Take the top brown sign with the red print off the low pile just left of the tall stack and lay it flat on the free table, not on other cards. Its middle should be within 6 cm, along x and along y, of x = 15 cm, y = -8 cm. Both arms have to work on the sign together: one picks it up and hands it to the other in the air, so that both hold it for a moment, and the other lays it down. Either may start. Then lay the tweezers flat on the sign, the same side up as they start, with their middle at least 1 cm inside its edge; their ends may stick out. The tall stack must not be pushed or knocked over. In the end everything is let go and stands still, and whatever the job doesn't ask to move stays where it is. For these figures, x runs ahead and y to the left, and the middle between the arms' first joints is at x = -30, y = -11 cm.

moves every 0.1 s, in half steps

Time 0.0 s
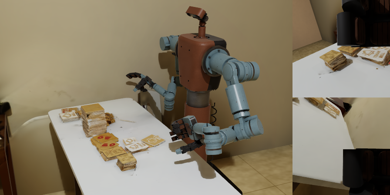C521 R478685795427561470537498407145e552681817 L532686593414539468466503594147e602670587

R500500500500500500479 L492494505503496499477
R500500504502500501479 L488488510505492498477
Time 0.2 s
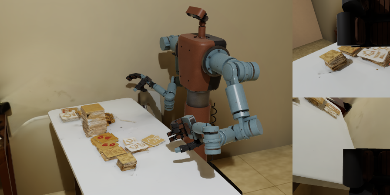C521 R478685795427561470537498407127e552681817 L531686593414540467465502594127e602670587

R500500504 L484486513504492500500
Re531498490 L484486513504492500500e519494490
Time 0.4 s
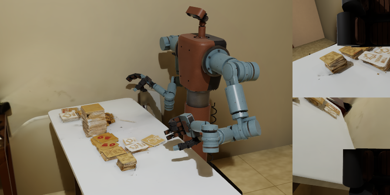C521 R478684794427560469537498407121e553681817 L528683595416540464461500592121e601671588

Re539496487 L484484513507492498500e525492486
R502502505 L491488514506494496500
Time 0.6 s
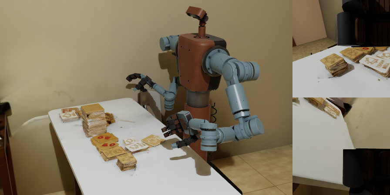C521 R478685795427561469537497407121e556681816 L526682596418543463458498591121e603670587

L486486514504494500500
L491492507
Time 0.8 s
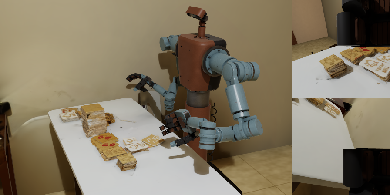C521 R478685795427561469537498407121e556681816 L525681598418543462456496590121e602671588

Re533496486 L491492507503496499500e505498498
Re533494485 L487488512505492498500e504500501
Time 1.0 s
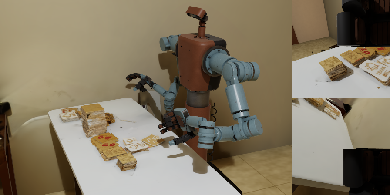C521 R478684795426560469537498407122e558681815 L523679599420544460454495588121e602671588

L487486512505492498500
L484486513505492498500
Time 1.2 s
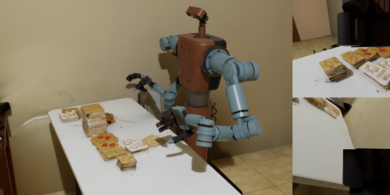C521 R478684795426561470537498407122e559681815 L522678600421546459451494587121e602671588

L484486513504492500500
L484486513504492500500
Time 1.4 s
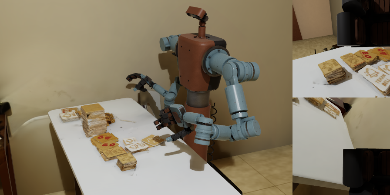C521 R478684795426561470537498407122e560680815 L519676602423547458448492585121e600672590

Re522496487 L484486513505492498500
Re522496487 L493492508
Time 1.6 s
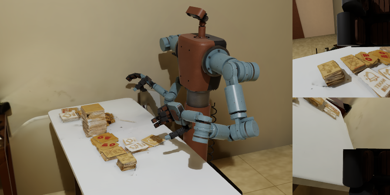C521 R478684795426560469537498407122e562680814 L517674603424549456446490583121e599672591

L493492508503496499500
L487488512505492498500
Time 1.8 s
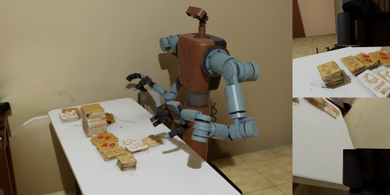C521 R478684795426561470537498407122e562680814 L516673604426550455444489582121e598672592

L484486513504492500500
L485486512504492500500
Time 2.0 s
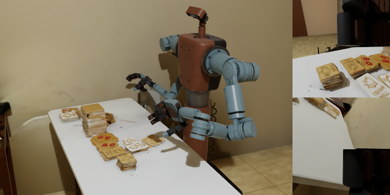C521 R478684795426561470537498407122e562680814 L514671605427551454441488580121e597673593

L484486513505492498500
Re514496490 L484486513505492498500
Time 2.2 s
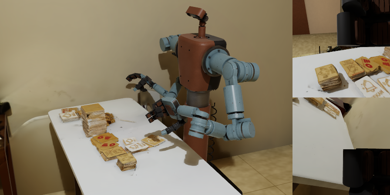C521 R478684795426560470537498407122e563680813 L512670607430553453438487577121e595673594

Re514496490 L485486512504492500500
L491492507
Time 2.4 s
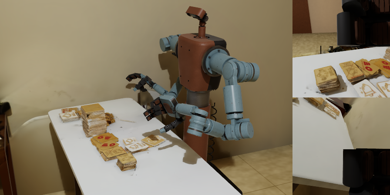C521 R478684795426560470537498407122e564680813 L510668608431554452436485576121e594674596

L490492509504496500500
L487488512507492498500
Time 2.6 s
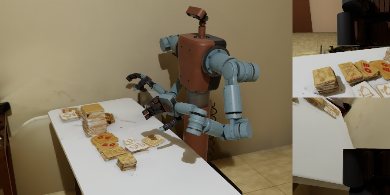C521 R478684795426560470537498407122e564680813 L509667609432555452434484574121e593674597

L485488512505492498500
L485488512505492498500
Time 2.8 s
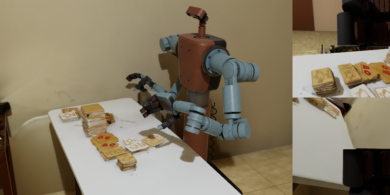C521 R478684795426561470537498407122e564680813 L507666610434556451432483572121e592674597

L484486513504492500500
L484486513504492500500
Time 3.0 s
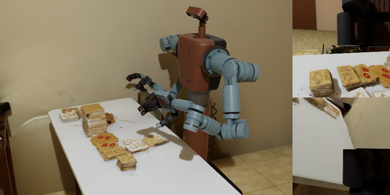C521 R478684795426561470537498407122e564680812 L505664612436558450429481568121e590674599

L487488512505492498500
Re509498493 L491492507
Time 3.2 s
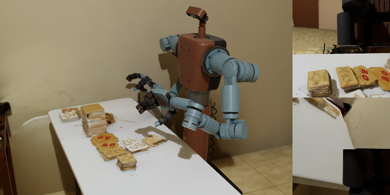C521 R478684795426560470537498407122e564679812 L503662614438559449428481566121e589674600

Re509498493 L492494505503496499500
L491492507503494499500
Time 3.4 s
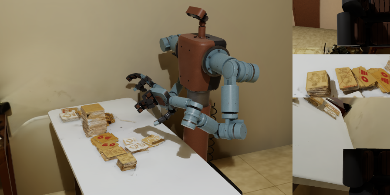C521 R478684795426560470537498407122e565679812 L502661614439560449426480565121e588674601

L493492508503494499500
L493494506
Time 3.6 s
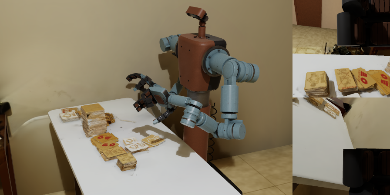C521 R478684795426560470537498407122e565679812 L501660615440561448425480563121e587674602

L493494506503496499500
L493494506503496499500
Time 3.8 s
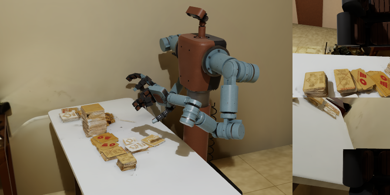C521 R478684795426560470537498407122e565679812 L499660616441562448424479562121e586674603

L494496504503496499500
L497498503
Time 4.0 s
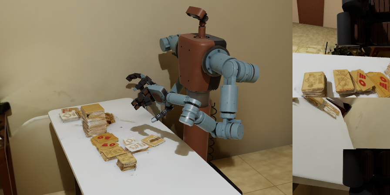C521 R478684795426561470537498407122e565679812 L499659617442563448423479560121e586674603

L499498504500498500500
L497498503501496498500
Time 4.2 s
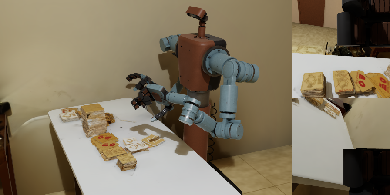C521 R478684795426561470537498407122e565679812 L498658617443563448422479559121e585674604

L497498503
L499498502502498501500
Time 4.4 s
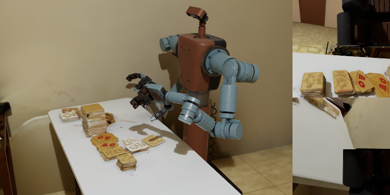C521 R478684795426561470537498407122e565679812 L498658617443563447422479559121e585674604

L499500502
L499500502
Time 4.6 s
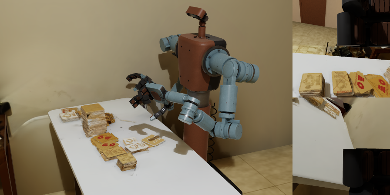C521 R478684795426561470537498407122e565679812 L497657618443563448422478558121e584674605

L500500500501498498500
L500500500
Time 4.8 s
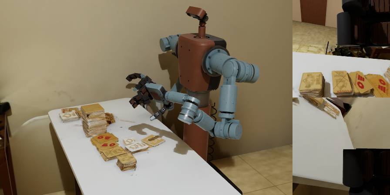C521 R478684795426561470537498407122e565679812 L497657618444564448421478557121e584674605

L499500502
L499500502
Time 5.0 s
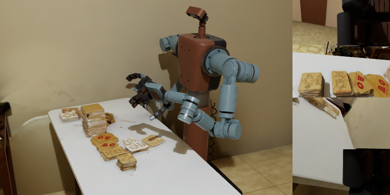C521 R478684795426561470537498407122e565679812 L496657618444564448421478557121e584674605

L500500500501498498500
L500500500
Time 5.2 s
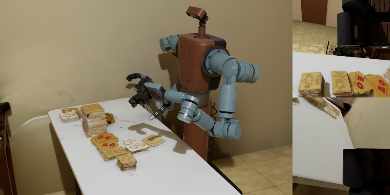C521 R478684795426561470537498407122e565679812 L496657618445565447421478557121e583674605

L499500502500498500500
L499500502
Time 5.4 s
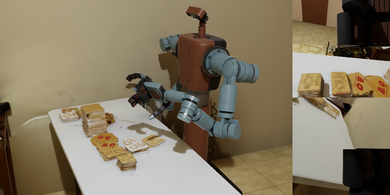C521 R478684795426561470537498407122e565679812 L496656619445564447420478556121e583674605

L500500500503498499500
L500500500
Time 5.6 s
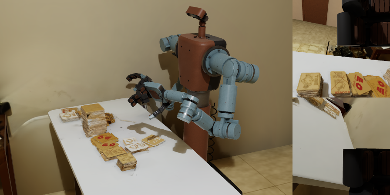C521 R478684795426561470537498407122e565679812 L495656619445565448420477556121e583674606

hold
hold
L503502499
L503504499
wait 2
L498500499e500500500
L491498501504496500500e499500504
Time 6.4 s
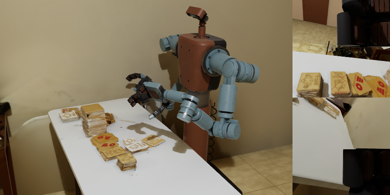C521 R478684795426561470537498407122e565679812 L495656619445565447420477555121e583674606

L482496502511494500500e497502509
L472496500515492499500e493500512
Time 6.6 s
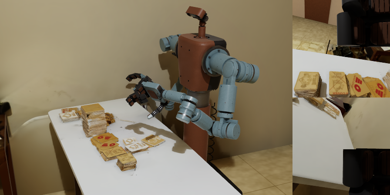C521 R478684795426561470537498407122e565679812 L493656619447568449418475551121e582674607

L463498501522488499500e493502514
L456498503524486498500e491502518
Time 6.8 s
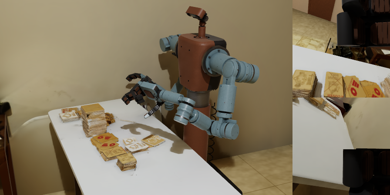C521 R478684795426561470537498407122e565679812 L489655619449571452416471546121e582674608

L452502502527484497500e488500521
L446504501531482497500e487500525
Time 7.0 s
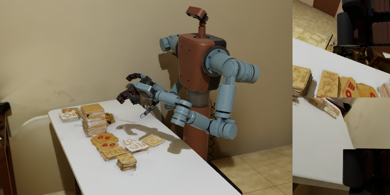C521 R478684795426561470537498407122e565679812 L482656619454578458412467535121e580675611

L441510504533482493500e484498526
L437514502533480493500e483498528
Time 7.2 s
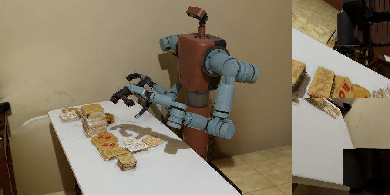C521 R478684795426561470537498407122e565679812 L476657619460585465409466524121e579674614

L435520504534476494500e486498531
L435532508534476489500e485498535
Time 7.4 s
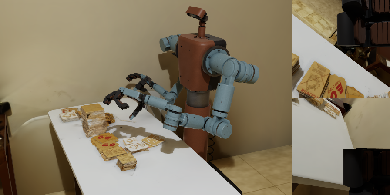C521 R478684795426561470537498407122e565679812 L468660619466590473406467510121e577674618

L438540513533476486500e482496536
L439546516533476486500e484494537
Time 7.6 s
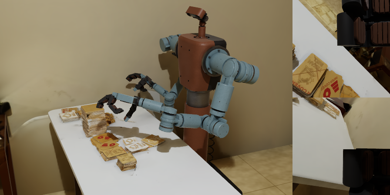C521 R478684795426561470537498407122e565679812 L461665620473595482404472497121e575674622

L443552522529474485500e484492537
L449558528528474483500e484492537
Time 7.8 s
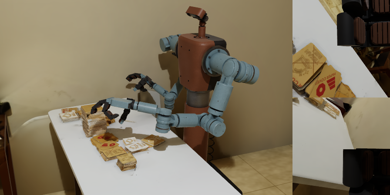C521 R478684795426561470537498407122e565679812 L455671622480598491404479483121e573673626

L455562530526476482500e484490537
L462564535520476482500e484488537
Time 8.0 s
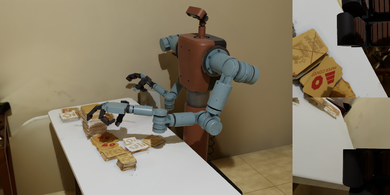C521 R478684795426561470537498407122e565679812 L451678626488599498405488472121e572672630

L468564539517476483500e486488538
L478562543514476484500e488488538
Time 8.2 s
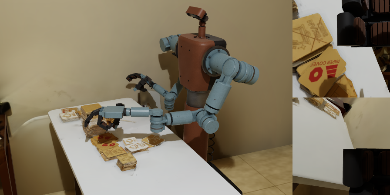C521 R478684795426561470537498407122e565679812 L448685630494600504407496462121e570671634

L485558546510476484500e489488536
L490554545506478485500e488486534
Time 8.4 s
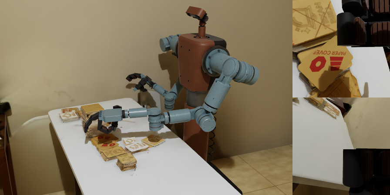C521 R478684795426561470537498407122e565679812 L446692634500600506412503453121e569669638

L496548545506480485500e488484534
L502542546504482489500e492486540
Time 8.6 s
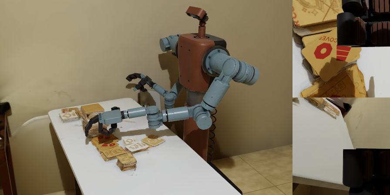C521 R478684795426561470537498407122e565679812 L446696639504599509416509447121e568667641

L507536539497482490500e494486534
L509528533495484490500e491486529
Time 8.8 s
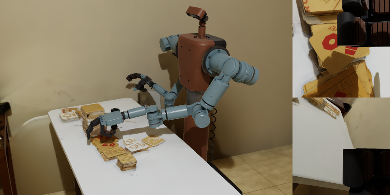C521 R478684795426561470537498407122e565679812 L447700642508599508420511441121e567666645

L511522534496486492500e493486525
L512514530495486496500e496488522
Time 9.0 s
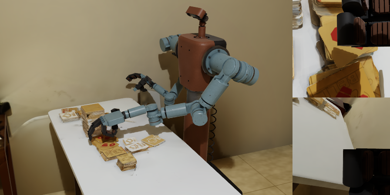C521 R478684795426561470537498407122e565679812 L448702646510599507424512436121e566665647

L512510526494488498500e497490520
L511508521494490498500e496490518
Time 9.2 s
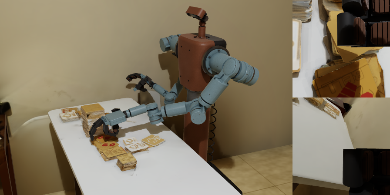C521 R478684795426561470537498407122e565679812 L450703648510599506427511432121e566663649

L512504515494492498500e497492514
L508500514496494499500e498494512
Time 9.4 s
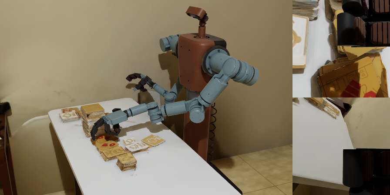C521 R478684795426561470537498407122e565679812 L451704650511599504429510430121e566663651

L505500510e497494508
L504500506498498499500e499498504
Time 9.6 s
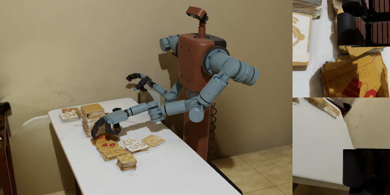C521 R478684795426561470537498407122e565679812 L451704650511599503430510429121e566662651

Le499498502
hold
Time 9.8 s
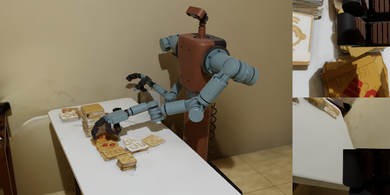C521 R478684795426561470537498407122e565679812 L451704651511599503430510429121e566662652

hold
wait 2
L504514508e498500495
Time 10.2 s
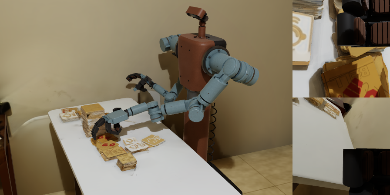C521 R478684795426561470537498407122e565679812 L452704651511599503430510429121e565662651

L511542517e494498487
L515544512e494498487
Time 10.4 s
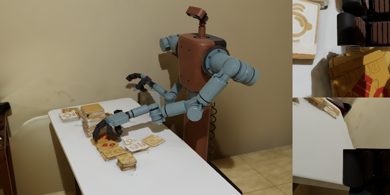C521 R478684795426561470537498407122e565679812 L453709653510599504431510429121e565662650

L508520501e496498492
hold
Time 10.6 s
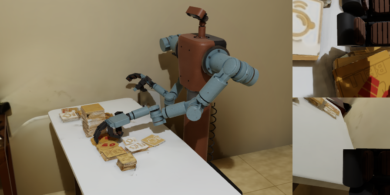C521 R478684795426561470537498407122e565679812 L453710653511599503430510429121e565662649

hold
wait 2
L500502500500498500500
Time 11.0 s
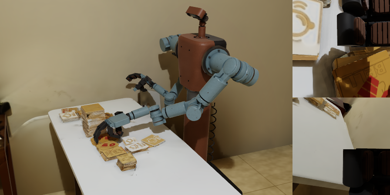C521 R478684795426561470537498407122e565679812 L454710653511599503431510429121e565662649

L500506500
L501506498
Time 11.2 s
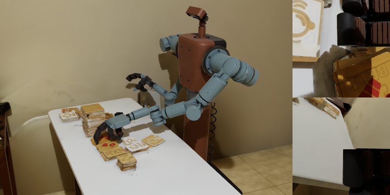C521 R478684795426561470537498407122e565679812 L454711653511599503431510428121e564661649

L500504500
L500504500
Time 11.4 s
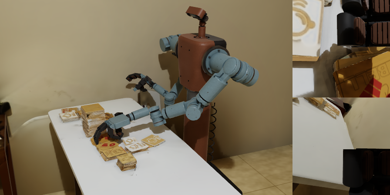C521 R478684795426561470537498407122e565679812 L453711653511599504431510428121e564661649

L500504500
L500506500
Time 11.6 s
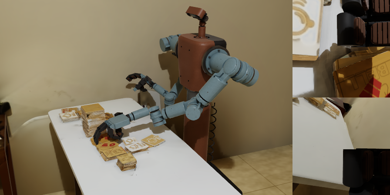C521 R478684795426561470537498407122e565679812 L453711653510599504431510428121e564661649

L503506499
L500500500
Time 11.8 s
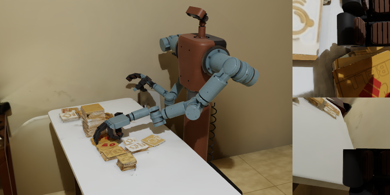C521 R478684795426561470537498407122e565679812 L453711653510599504431510428121e564661649

L500500500
hold
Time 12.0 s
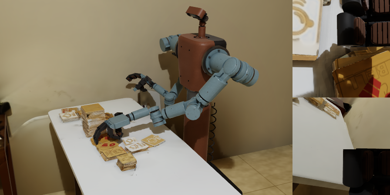C521 R478684795426561470537498407122e565679812 L453711653510599503431510428121e564661649

hold
L500506500500500500460
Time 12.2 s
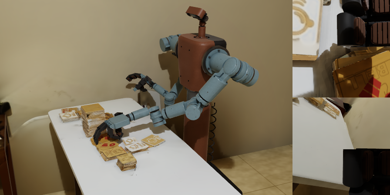C521 R478684795426561470537498407122e565679812 L453711653510599503431509428112e564661649

L500510500500500500460
L500506500500500500484
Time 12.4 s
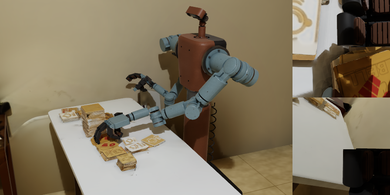C521 R478684795426561470537498407122e565679812 L453711653509600503431508428094e563660649

L502504501500500500493
L504494501500500500494
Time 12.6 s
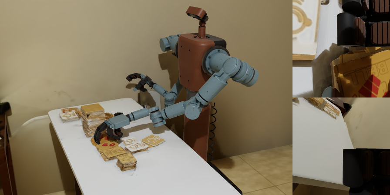C521 R478684795426561470537498407122e565679812 L453711653509600503431508428094e563660649

L506484502501500498494
L507476505501500498505
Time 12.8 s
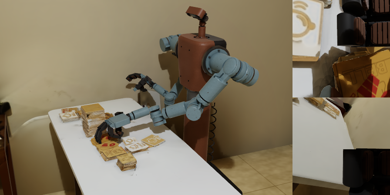C521 R478684795426561470537498407122e565679812 L454710653511599502431509428092e565662650

L506468507
L531462509
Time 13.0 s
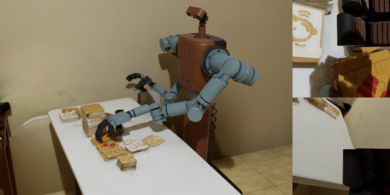C521 R478684795426561470537498407122e565679812 L456706653511599501431509428092e568664651

L557458513
L576454526506508502500
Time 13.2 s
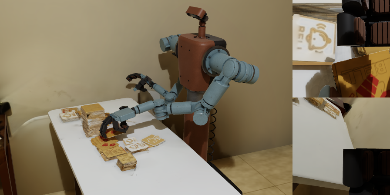C521 R478684795426561470537498407122e565679812 L463701655511599501430509429092e576668654

L585448536505518504500
L579450546503524503500e585532512
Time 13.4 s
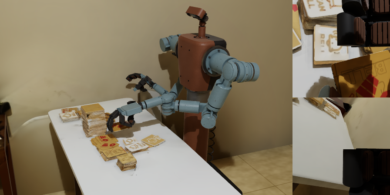C521 R478684795426561470537498407122e565679812 L472695659510599501424509436092e586672657

L571452556504530501500e568520506
L551454557505532504500
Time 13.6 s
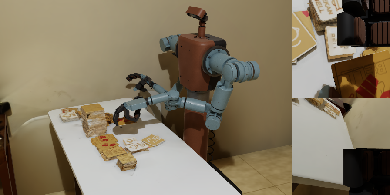C521 R478684795426561470537498407122e565679812 L479689665510600500416508446092e593674657

L538462552506530502500
L519478528502518501500
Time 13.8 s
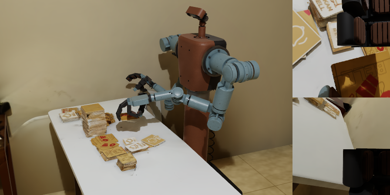C521 R478684795426561470537498407122e565679812 L482686670509600500411508455092e596675657

L503494510
hold
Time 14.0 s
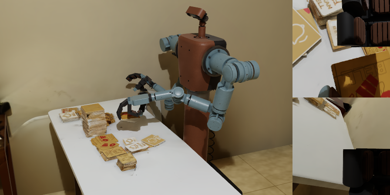C521 R478684795426561470537498407122e565679812 L482686671509600500411508455092e596675657

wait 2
R494500493498498499500e494502498
R477500475494494498500e481504495
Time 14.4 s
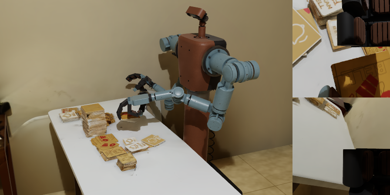C521 R477685794427561468538497407122e564679811 L482686671509600500411508455092e596675657

R457498450491484495500e464508493
R439492422488474493500e447510493
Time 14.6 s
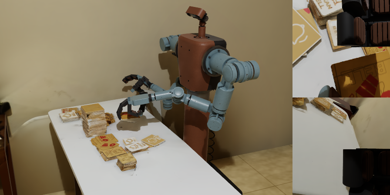C521 R473685789430562463542493410122e562680811 L482686671509600500411508455092e596675657

R430484395488466493500e430510487
R429476369490458492500e418508485
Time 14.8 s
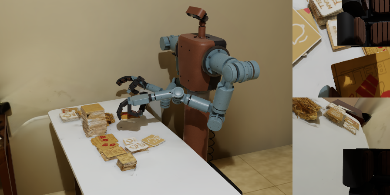C521 R463683774441562448557486419122e552682809 L482686671509600500411508455092e596675657

R436466349492452493500e408502483
R450458330498444493500e403496481
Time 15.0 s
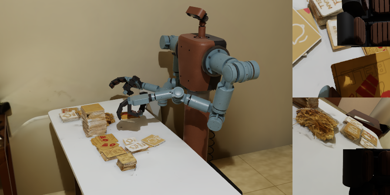C521 R458681761451562439567483428122e545682808 L482686671509600500411508455092e596675657

R470456321506436496500e400488482
R494458321511434498500e400480482
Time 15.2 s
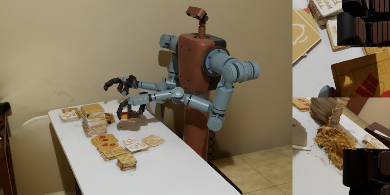C521 R455676736474566430586482452122e531680805 L482686671509600500411508455092e596675657

R516466329520436499500e401472480
R536476345525438503500e405464480
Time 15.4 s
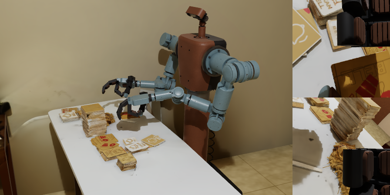C521 R458673717492572431595485473122e521677803 L482686671509600500411508455092e596675657

R549490367528440504500e414460485
R554506394533446504500e423458489
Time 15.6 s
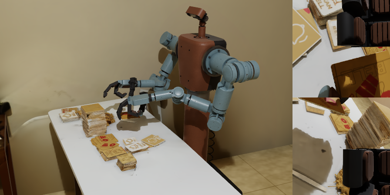C521 R464673703506580440599488494122e512672801 L482686671509600500411508455092e596675657

R553518419532452505500e431458490
R547526443528460506500e443460492
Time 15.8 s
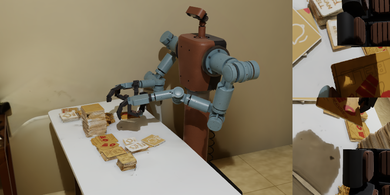C521 R470676695514587452599490510122e505668800 L482686671509600500411508455092e596675657

R535528464526470505500e458466493
R525522479520478503500e470476495
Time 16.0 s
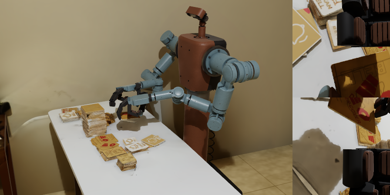C521 R474679692517591462598490519122e501665800 L482686671509600500411508455092e596675657

R512512490510488502500e484486498
R503504497e494494498
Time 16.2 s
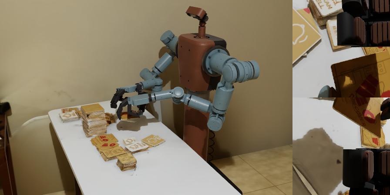C521 R475680691518592465597490522122e499664800 L482686671509600500411508455092e596675657

hold
hold
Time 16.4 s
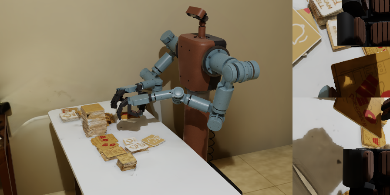C521 R475680691517592465597490523122e499663800 L482686671509600500411508455092e596675657

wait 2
R502518494e507504494
R506554483e517512487
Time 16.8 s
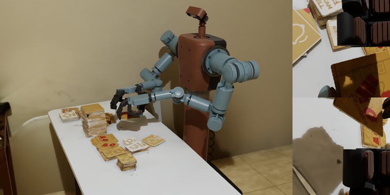C521 R475683690517592465597490522122e500664799 L482686671509600500411508455092e596675657

R508562484e521512484
R505530493e509506493
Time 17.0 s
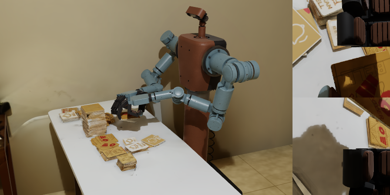C521 R476689689517592465597490522122e501665798 L482686671509600500411508455092e596675657

R501504498
hold
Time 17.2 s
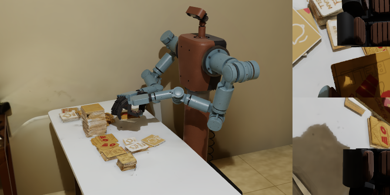C521 R476689688517592466597490523122e502665798 L482686671509600500411508455092e596675657

hold
hold
R503500499500500500460
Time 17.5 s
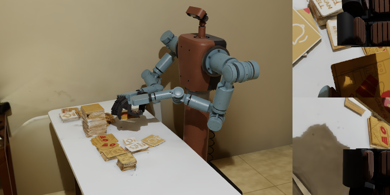C521 R476689688517592466597490523122e502665798 L482686671509600500411508455092e596675657

R502500501500500500460
R502500501500500500495
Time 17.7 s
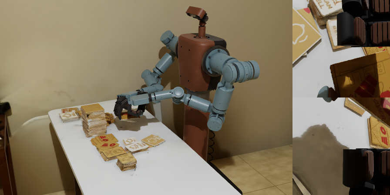C521 R476689688517592465597490523095e502665798 L482686671509600501411508456092e596675657

R500500500500500500495
R500500500500500500495
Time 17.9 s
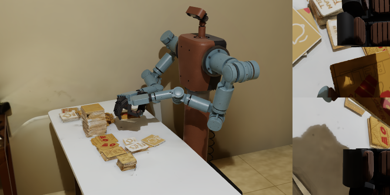C521 R476689688517592465597490523095e502665798 L482686671509600501411508456092e596675657

R500500500500500500505
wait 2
L500500500500500500538
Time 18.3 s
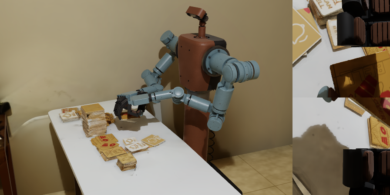C521 R476689688517592465597490523094e502665798 L482686671509600501411508455098e596675657

L500500500500500500538
L500500500500500500515
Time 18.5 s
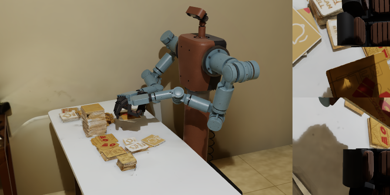C521 R476689688517592466597490523092e502665798 L482686671509600501411508455117e596675657

hold
hold
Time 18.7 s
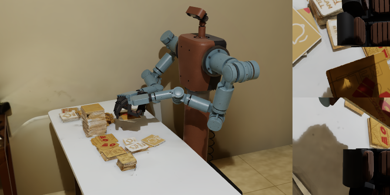C521 R476689688517592466597490523092e502665798 L482686671509600501411508455118e596675657

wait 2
L503480491
L506460483
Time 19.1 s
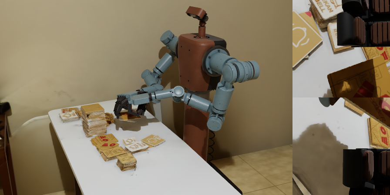C521 R476689688517592466597490523092e502665798 L483683669510600500411509455118e595676656

L517446455
L527438427
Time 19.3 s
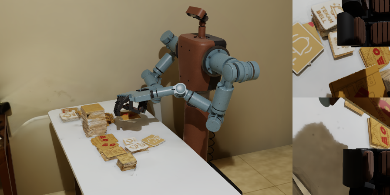C521 R476689688517592466597490523092e502665798 L486677663510599500411509456118e594676652

L528442425
L526444424
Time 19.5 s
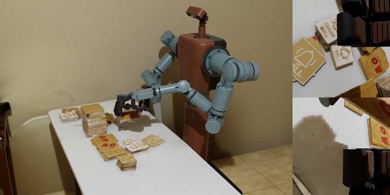C521 R476689688517592466597490523092e502665798 L489671655510599500411509456119e591678647

L513468458
L501490492e494502483
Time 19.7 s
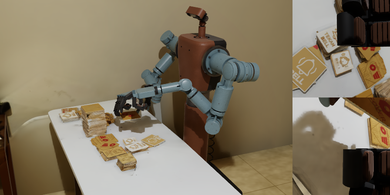C521 R476689688517592466597490523092e502665798 L490669651509600500411508455119e590678643

Le498502489
hold
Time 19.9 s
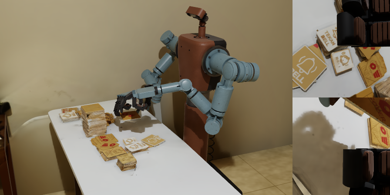C521 R476689688517592466597490523092e502665798 L490669651509600501411509456119e590678642

hold
hold
R499528502506500502500e509508499
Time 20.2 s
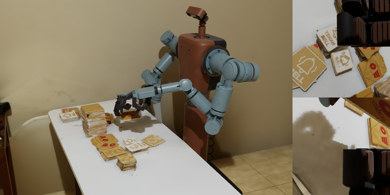C521 R476690688517593466597491523092e502666798 L490669651509600501411509456119e590678642

R501586509519498507500e530522500
R508628520526496510500e544530501
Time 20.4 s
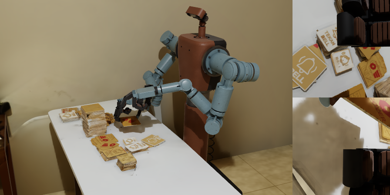C521 R476701690514595474597492523092e506668798 L490669651509600501411509456119e590678642

R509608521521496508500e535524502
R507548511509498503500e517510500
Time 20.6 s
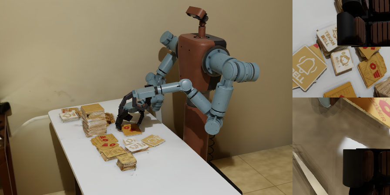C521 R477711692513597480597492524092e509670798 L490669651509600500411509456119e590678642

R501510503
hold
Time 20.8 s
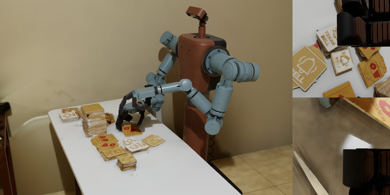C521 R478712692512597481597492524092e509670798 L490669651509600500411509456119e590678642

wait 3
R500502500
R500506500
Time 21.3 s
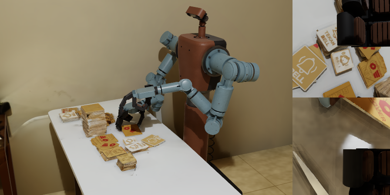C521 R478712692512597480597492524092e509670798 L490669651509600500411509456119e590678642

R500506500
R502504501
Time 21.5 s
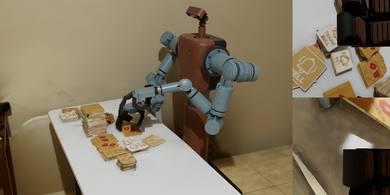C521 R477712692512597480597492524092e509670798 L490669651509600500411509456119e590678642

R500504500
R500506500
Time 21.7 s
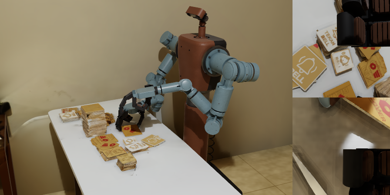C521 R477712691512597480597493524092e509670798 L490669651509600500411509456119e590678642

R500500500
R500500500
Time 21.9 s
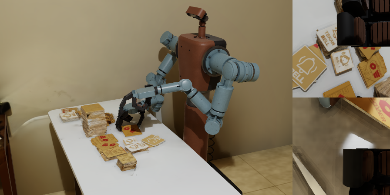C521 R477712691512597480597493524092e510670798 L490669651509600500411509456119e590678642

hold
hold
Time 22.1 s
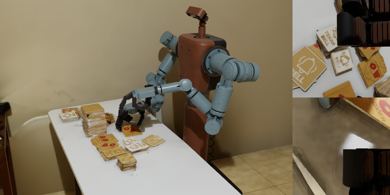C521 R477712691512597480597493524092e510670798 L490669651509600500411509456119e590678642

R500500500500500500539
R500500500500500500539
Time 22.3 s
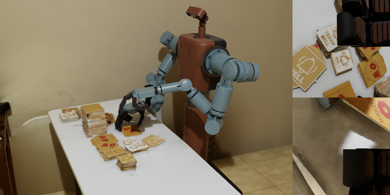C521 R477712691512597480597493524098e510670798 L490669651509600500411509456119e590678642

R500502500500500500517
R500502500500500500508
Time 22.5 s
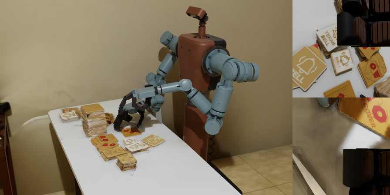C521 R477712691512597480597493524109e509670798 L490669651509600500411509456119e590678642

R500502500500500500507
R502502501500500500507
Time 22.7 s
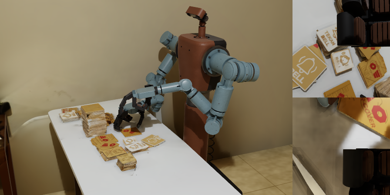C521 R477712691512597480597493524109e510670798 L490669651509600500411509456119e590678642

R501486503500500500507
R499472502500500500507
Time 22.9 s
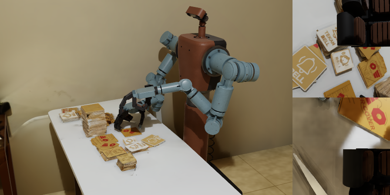C521 R478711691512597481597493524116e509670799 L490669651509600500411509456119e590678642

R497464514498484506460
R493460530500470513460
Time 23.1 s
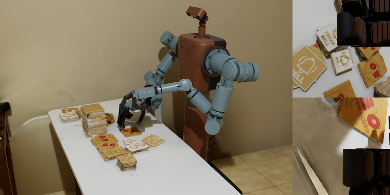C521 R479708692512597480595495530082e507670801 L490669651509600500411509456119e590678642

R487458542501468515460
R485458546501468515460
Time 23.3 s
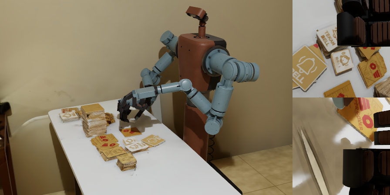C521 R477702698508598482590501544038e499665812 L490669651509600500411509456119e590678642

R483460545502470518490
R485460539500470517500
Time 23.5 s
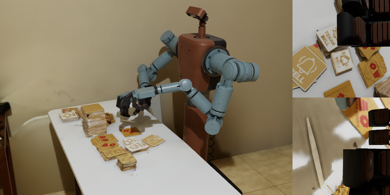C521 R476697702504598482583507555031e494660819 L490669651509600500411509456119e590678642

R489478524501482509500
R490496509
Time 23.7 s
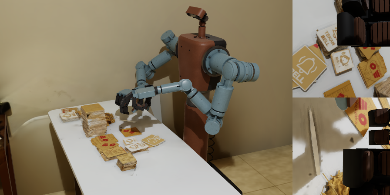C521 R475695704502599483580509559031e491657823 L490669651509600500411509456119e590678642

hold
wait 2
R498504499e499498497
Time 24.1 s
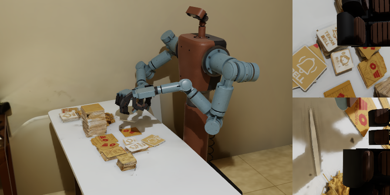C521 R475695704502599483580508559031e491657823 L490669651509600500411509456119e590678642

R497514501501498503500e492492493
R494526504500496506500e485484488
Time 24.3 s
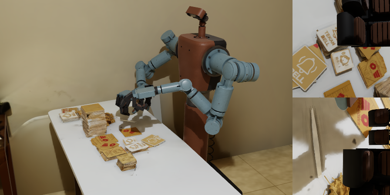C521 R475697704502598483580509560031e490655822 L490669651509600500411509456119e590678642

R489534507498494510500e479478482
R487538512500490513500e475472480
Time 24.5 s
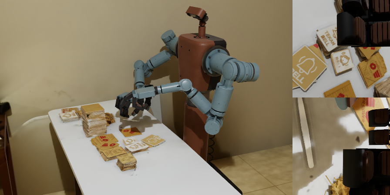C521 R474701705499598482577512562031e488653819 L490669651509600500411509456119e590678642

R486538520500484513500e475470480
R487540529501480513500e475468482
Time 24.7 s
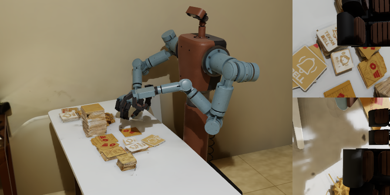C521 R474705706497598481574515566031e486651818 L490669651509600500411509456119e590678642

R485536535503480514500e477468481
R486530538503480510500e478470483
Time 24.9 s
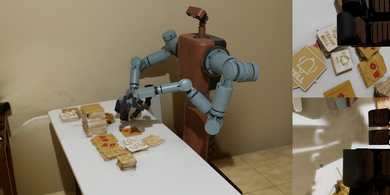C521 R472709711494598481566518573031e483646815 L490669651509600500411509456119e590678642

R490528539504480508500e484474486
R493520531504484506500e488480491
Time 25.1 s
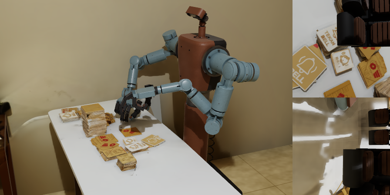C521 R472712714493598481561519577031e481644814 L490669651509600500411509456119e590678642

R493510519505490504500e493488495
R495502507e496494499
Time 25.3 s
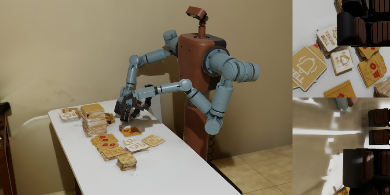C521 R471713716492598483558519579030e480643814 L490669651509600500411509456119e590678642

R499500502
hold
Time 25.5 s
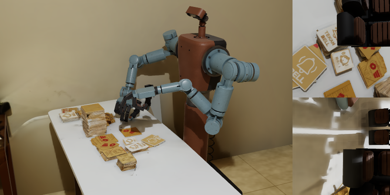C521 R471713717492598483558519580030e480642814 L490669651509600500411509456119e590678642

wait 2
R507488505500498500500
R517476506500496500500
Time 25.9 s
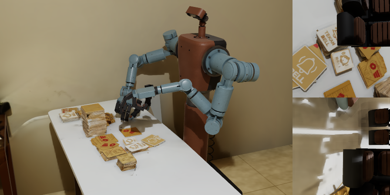C521 R472711717492598483557518580030e480641815 L490669651509600500411509456119e590678642

R523482508498494499500
R524492509498494499500e509510533
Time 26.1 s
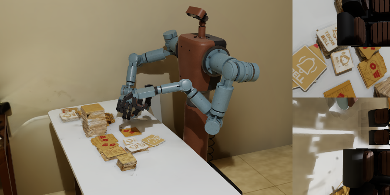C521 R475710718493598482555519582031e479641817 L490669651509600500411509456119e590678642

R525496507500494500500e511514538
R524496509500496500500
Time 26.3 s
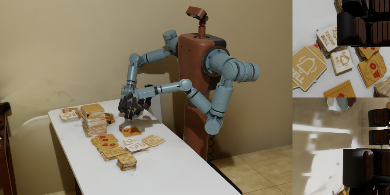C521 R477709719493598482553519583031e480642820 L490669651509600500411509456119e590678642

R524496509500494500500
R525496507501494498500
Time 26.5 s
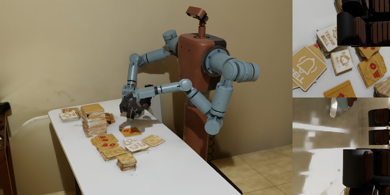C521 R480709720494598482551519584031e481642822 L490669651509600500411509456119e590678642

R523500506500494500500e512512526
R523500508e515518529
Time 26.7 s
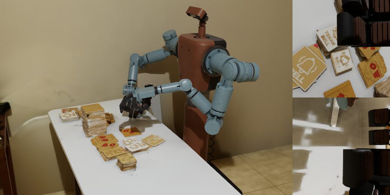C521 R483708720494598482549519585031e481643824 L490669651509600500411509456119e590678642

R520500509500496500500
R521502506
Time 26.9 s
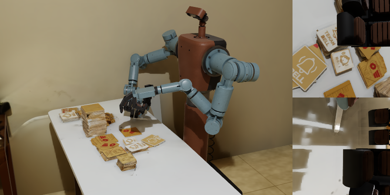C521 R485709721494598482548519586031e482643825 L490669651509600500411509456119e590678642

R519502505500496500500
R517500506e510512519
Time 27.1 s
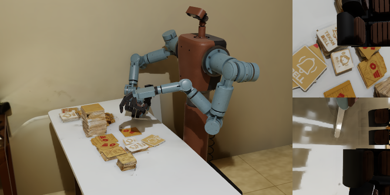C521 R487709721494598482546519587031e483644826 L490669651509600500411509456119e590678642

R513500505500496500500e513514522
R500500500500500500500
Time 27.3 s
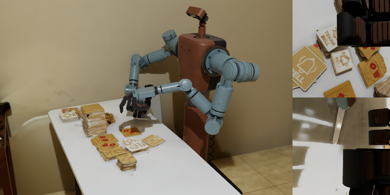C521 R489708721495598482545519587031e483645827 L490669651509600500411509456119e590678642

R500500500500500500500
R508500507
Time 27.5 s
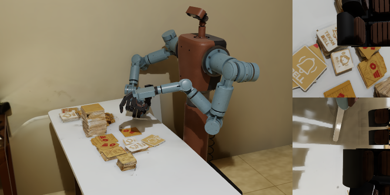C521 R488708721495598482546519587031e484645828 L490669651509600500411509456119e590678642

R502500505
R491502512
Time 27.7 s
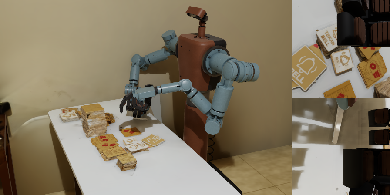C521 R489708721496598481545519587031e484645828 L490669651509600500411509456119e590678642

R489502502
R482506515
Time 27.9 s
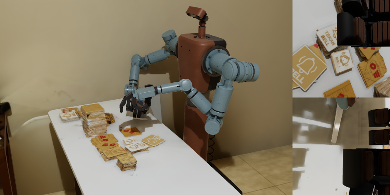C521 R488708721495598481545519587031e484645828 L490669651509600500411509456119e590678642

R492502504
R496500505
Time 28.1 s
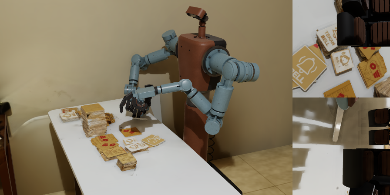C521 R488708721496598481545519587031e484645828 L490669651509600500411509456119e590678642

hold
hold
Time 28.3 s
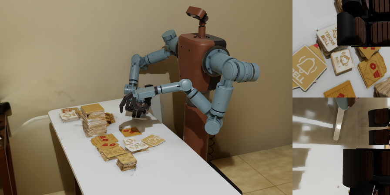C521 R488708721496598481545519587031e484645828 L490669651509600500411509456119e590678642

hold
R506504500500492500500e496498488
R518518504497474501500e487492461
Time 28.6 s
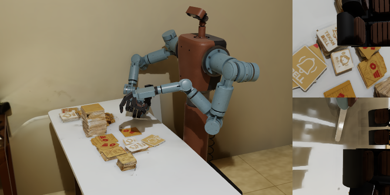C521 R489709722497598480540519589031e483644826 L490669651509600500411509456119e590678642

R526526512499462502500e481488442
R522524517503468503500e487488455
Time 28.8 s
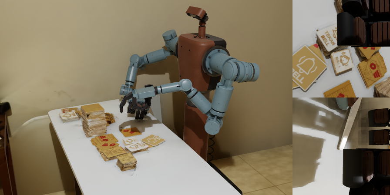C521 R492712724500598480528519594031e481643820 L490669651509600500411509456119e590678642

R506510507503486503500e495494479
hold
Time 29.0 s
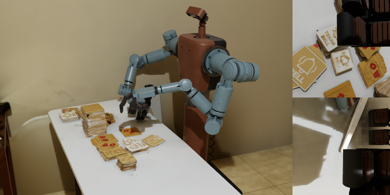C521 R492713724500598481524518595030e481643818 L490669651509600500411509456119e590678642

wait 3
R502502501
hold
R502504501
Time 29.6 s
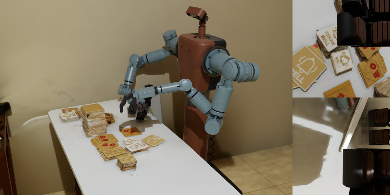C521 R492713724500598481524518595030e481643819 L490669651509600500411509456119e590678642

R502506501e510516512
R502506501e512518515
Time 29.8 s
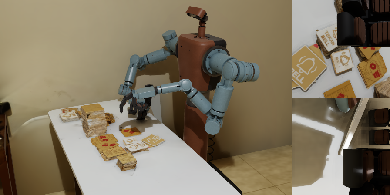C521 R493713724500598481523518595029e482644819 L490669651509600500411509456119e590678642

R500500500
R500500500
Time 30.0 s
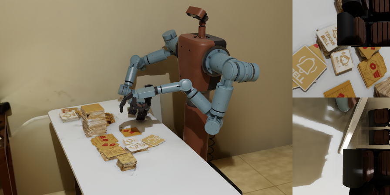C521 R493713724500598481524519595029e482645820 L490669651509600500411509456119e590678642

hold
hold
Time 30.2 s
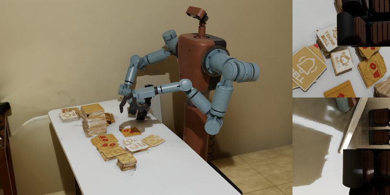C521 R492713724500598481524519595029e482645820 L490669651509600500411509456119e590678642

R500504500500500500487
R500506500500500500488
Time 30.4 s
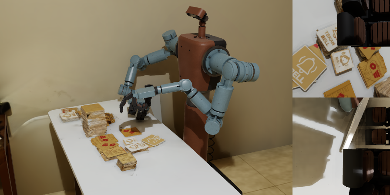C521 R492714724499598481524518595017e482645820 L490669651509600500411509456119e590678642

R500506500500500500492
R500504500500500500493
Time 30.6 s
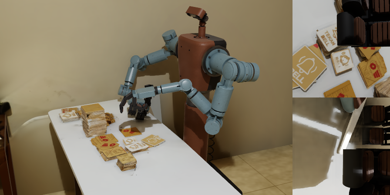C521 R492714724499598481524519595010e482645820 L490669651509600500411509456119e590678642

Re507510509
Re507508509
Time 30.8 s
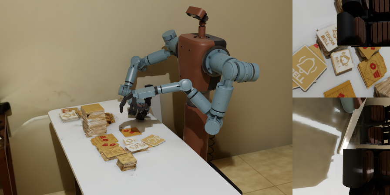C521 R492714724499598481523519595008e483646821 L490669651509600500411509456119e590678642

R500492500
R500482500
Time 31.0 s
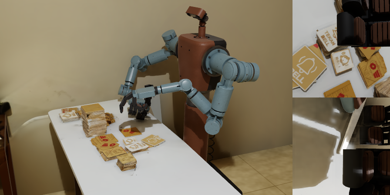C521 R493714724500598481524518595008e483646821 L490669651509600500411509456119e590678642

R487462461
R474444420
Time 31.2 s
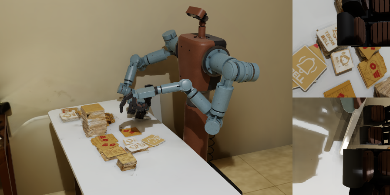C521 R491710719500598482524517596008e481643819 L490669651509600500411509456119e590678642

R470436408e489482455
R470438408e494486453
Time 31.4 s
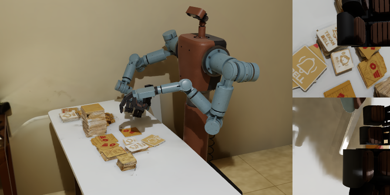C521 R487703709500598482524517596008e480641814 L490669651509600500411509456119e590678642

R483466447
R498490489
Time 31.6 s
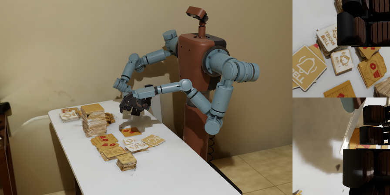C521 R486699704499598481524519595008e480640811 L490669651509600500411509456119e590678642

hold
hold
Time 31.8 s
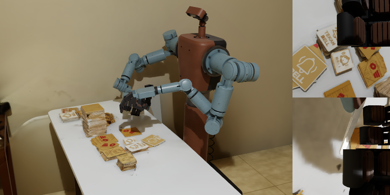C521 R486699704499598481524519595008e480640811 L490669651509600500411509456119e590678642

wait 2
R497502486497502501500e505508493
R488502451493512506500e515530476
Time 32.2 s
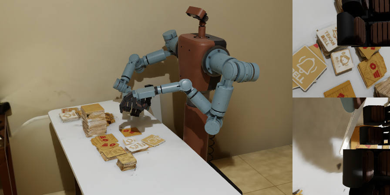C521 R485700703499598481524519595008e480641811 L490669651509600500411509456119e590678642

R480502416488524510500e532552461
R477506400487536506500e550570450
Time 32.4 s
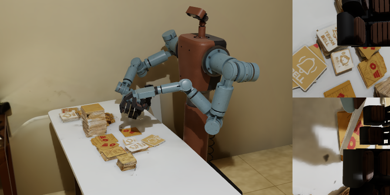C521 R481700692489597476535526590008e485648805 L490669651509600500411509456119e590678642

R475520406494544500500e565578445
R478538426498544493500e577576447
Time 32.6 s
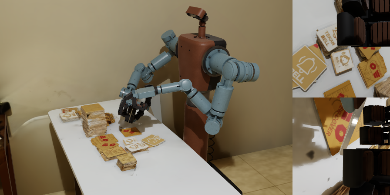C521 R478703682485596477550528582008e492657800 L490669651509600500411509456119e590678642

R488554451506540485500e579566453
R502560473509532482500e568548465
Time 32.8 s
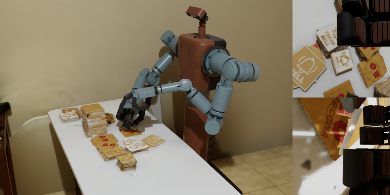C521 R476709678487597482563522574008e500663795 L490669651509600500411509456119e590678642

R509542488507520488500e544528478
R508516496502508494500e515510493
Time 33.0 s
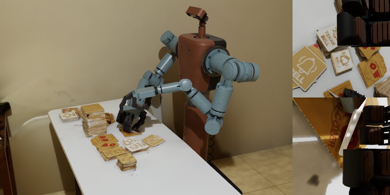C521 R477713677490598484568518571008e504665793 L490669651509600500411509456119e590678642

hold
hold
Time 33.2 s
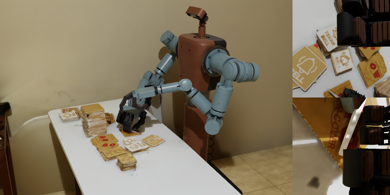C521 R477713677490598484569518570008e504666793 L490669651509600500411509456119e590678642

hold
hold
R500502500
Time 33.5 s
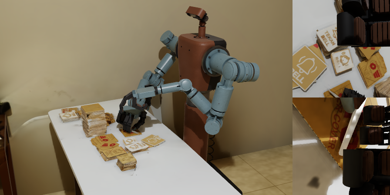C521 R477713677490598484569518570008e504666793 L490669651509600500411509456119e590678642

R500504500
R500504500
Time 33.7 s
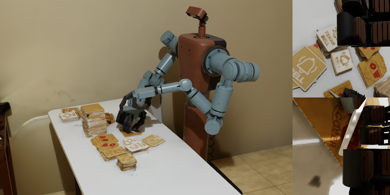C521 R477713677490598484569518570008e504666793 L490669651509600500411509456119e590678642

R501504498
R501504498
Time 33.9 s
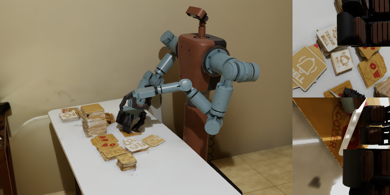C521 R477714677490598484569518570008e505666792 L490669651509600500411509456119e590678642

R500506500
R500506500
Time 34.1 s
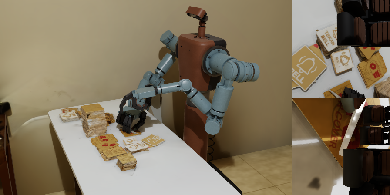C521 R477714677490598484569519570008e505666792 L490669651509600500411509456119e590678642

R500500500
R500500500
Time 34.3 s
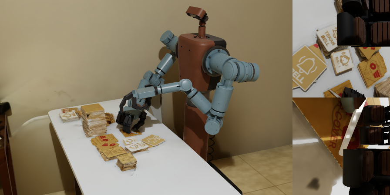C521 R477714676490598484569519570008e505665792 L490669651509600500411509456119e590678642

hold
hold
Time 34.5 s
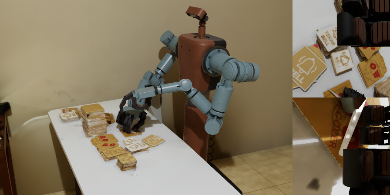C521 R477714676490598484569519570008e505665792 L490669651509600500411509456119e590678642

R500498500500500500509
R500496500500500500509
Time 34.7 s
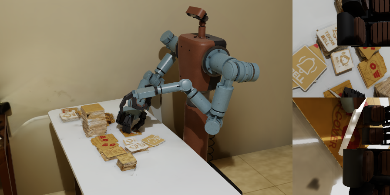C521 R477714676490598484569519570011e505665792 L490669651509600500411509456119e590678642

R500492500500500500512
R500488500500500500510
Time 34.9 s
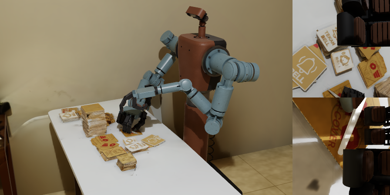C521 R477713676490598484568518571019e504666793 L490669651509600500411509456119e590678642

R500472500500500500508
R500458500
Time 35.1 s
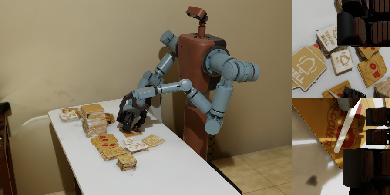C521 R478710677490598485568518571023e503666795 L490669651509600500411509456119e590678642

R504446529
R508440558
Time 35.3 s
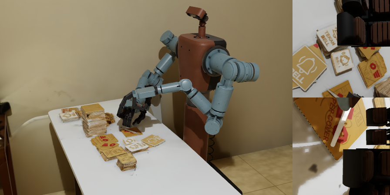C521 R478703681489598485568519571024e502666802 L490669651509600500411509456119e590678642

R508442577
R509442586
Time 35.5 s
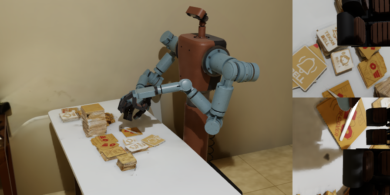C521 R479697689489598485568519571024e502668812 L490669651509600500411509456119e590678642

R507456569
R504470548
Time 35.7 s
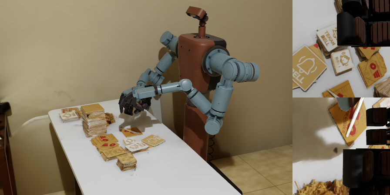C521 R480692696489598484568519571024e503668820 L490669651509600500411509456119e590678642

R504486523
R500498504
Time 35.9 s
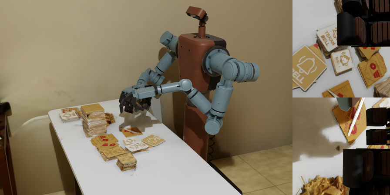C521 R480691698489598484568519571024e504668822 L490669651509600500411509456119e590678642

hold
hold
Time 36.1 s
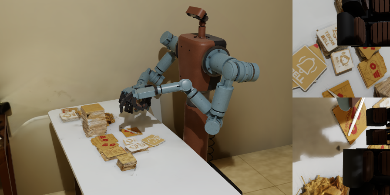C521 R480691698489598484568519571024e504669822 L490669651509600500411509456119e590678642

hold
hold
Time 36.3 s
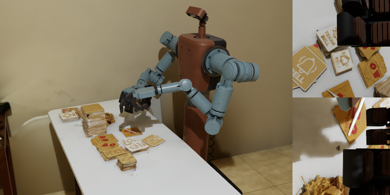C521 R480691698489598484568519571024e504669822 L490669651509600500411509456119e590678642

hold
hold
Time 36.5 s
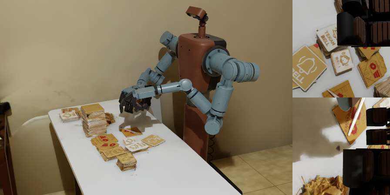C521 R480691698489598484568519571024e504669822 L490669651509600500411509456119e590678642

hold
hold
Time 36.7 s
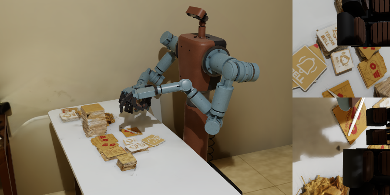C521 R480691698489598484568519571024e504669822 L490669651509600500411509456119e590678642

hold
hold
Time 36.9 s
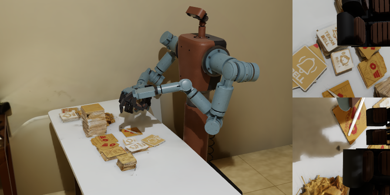C521 R480691698489598484568519571024e504669822 L490669651509600500411509456119e590678642

hold
hold
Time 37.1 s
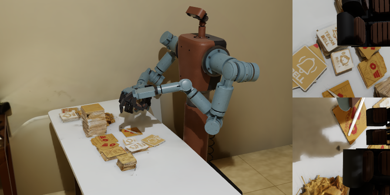C521 R480691698489598484568519571024e504669822 L490669651509600500411509456119e590678642

done
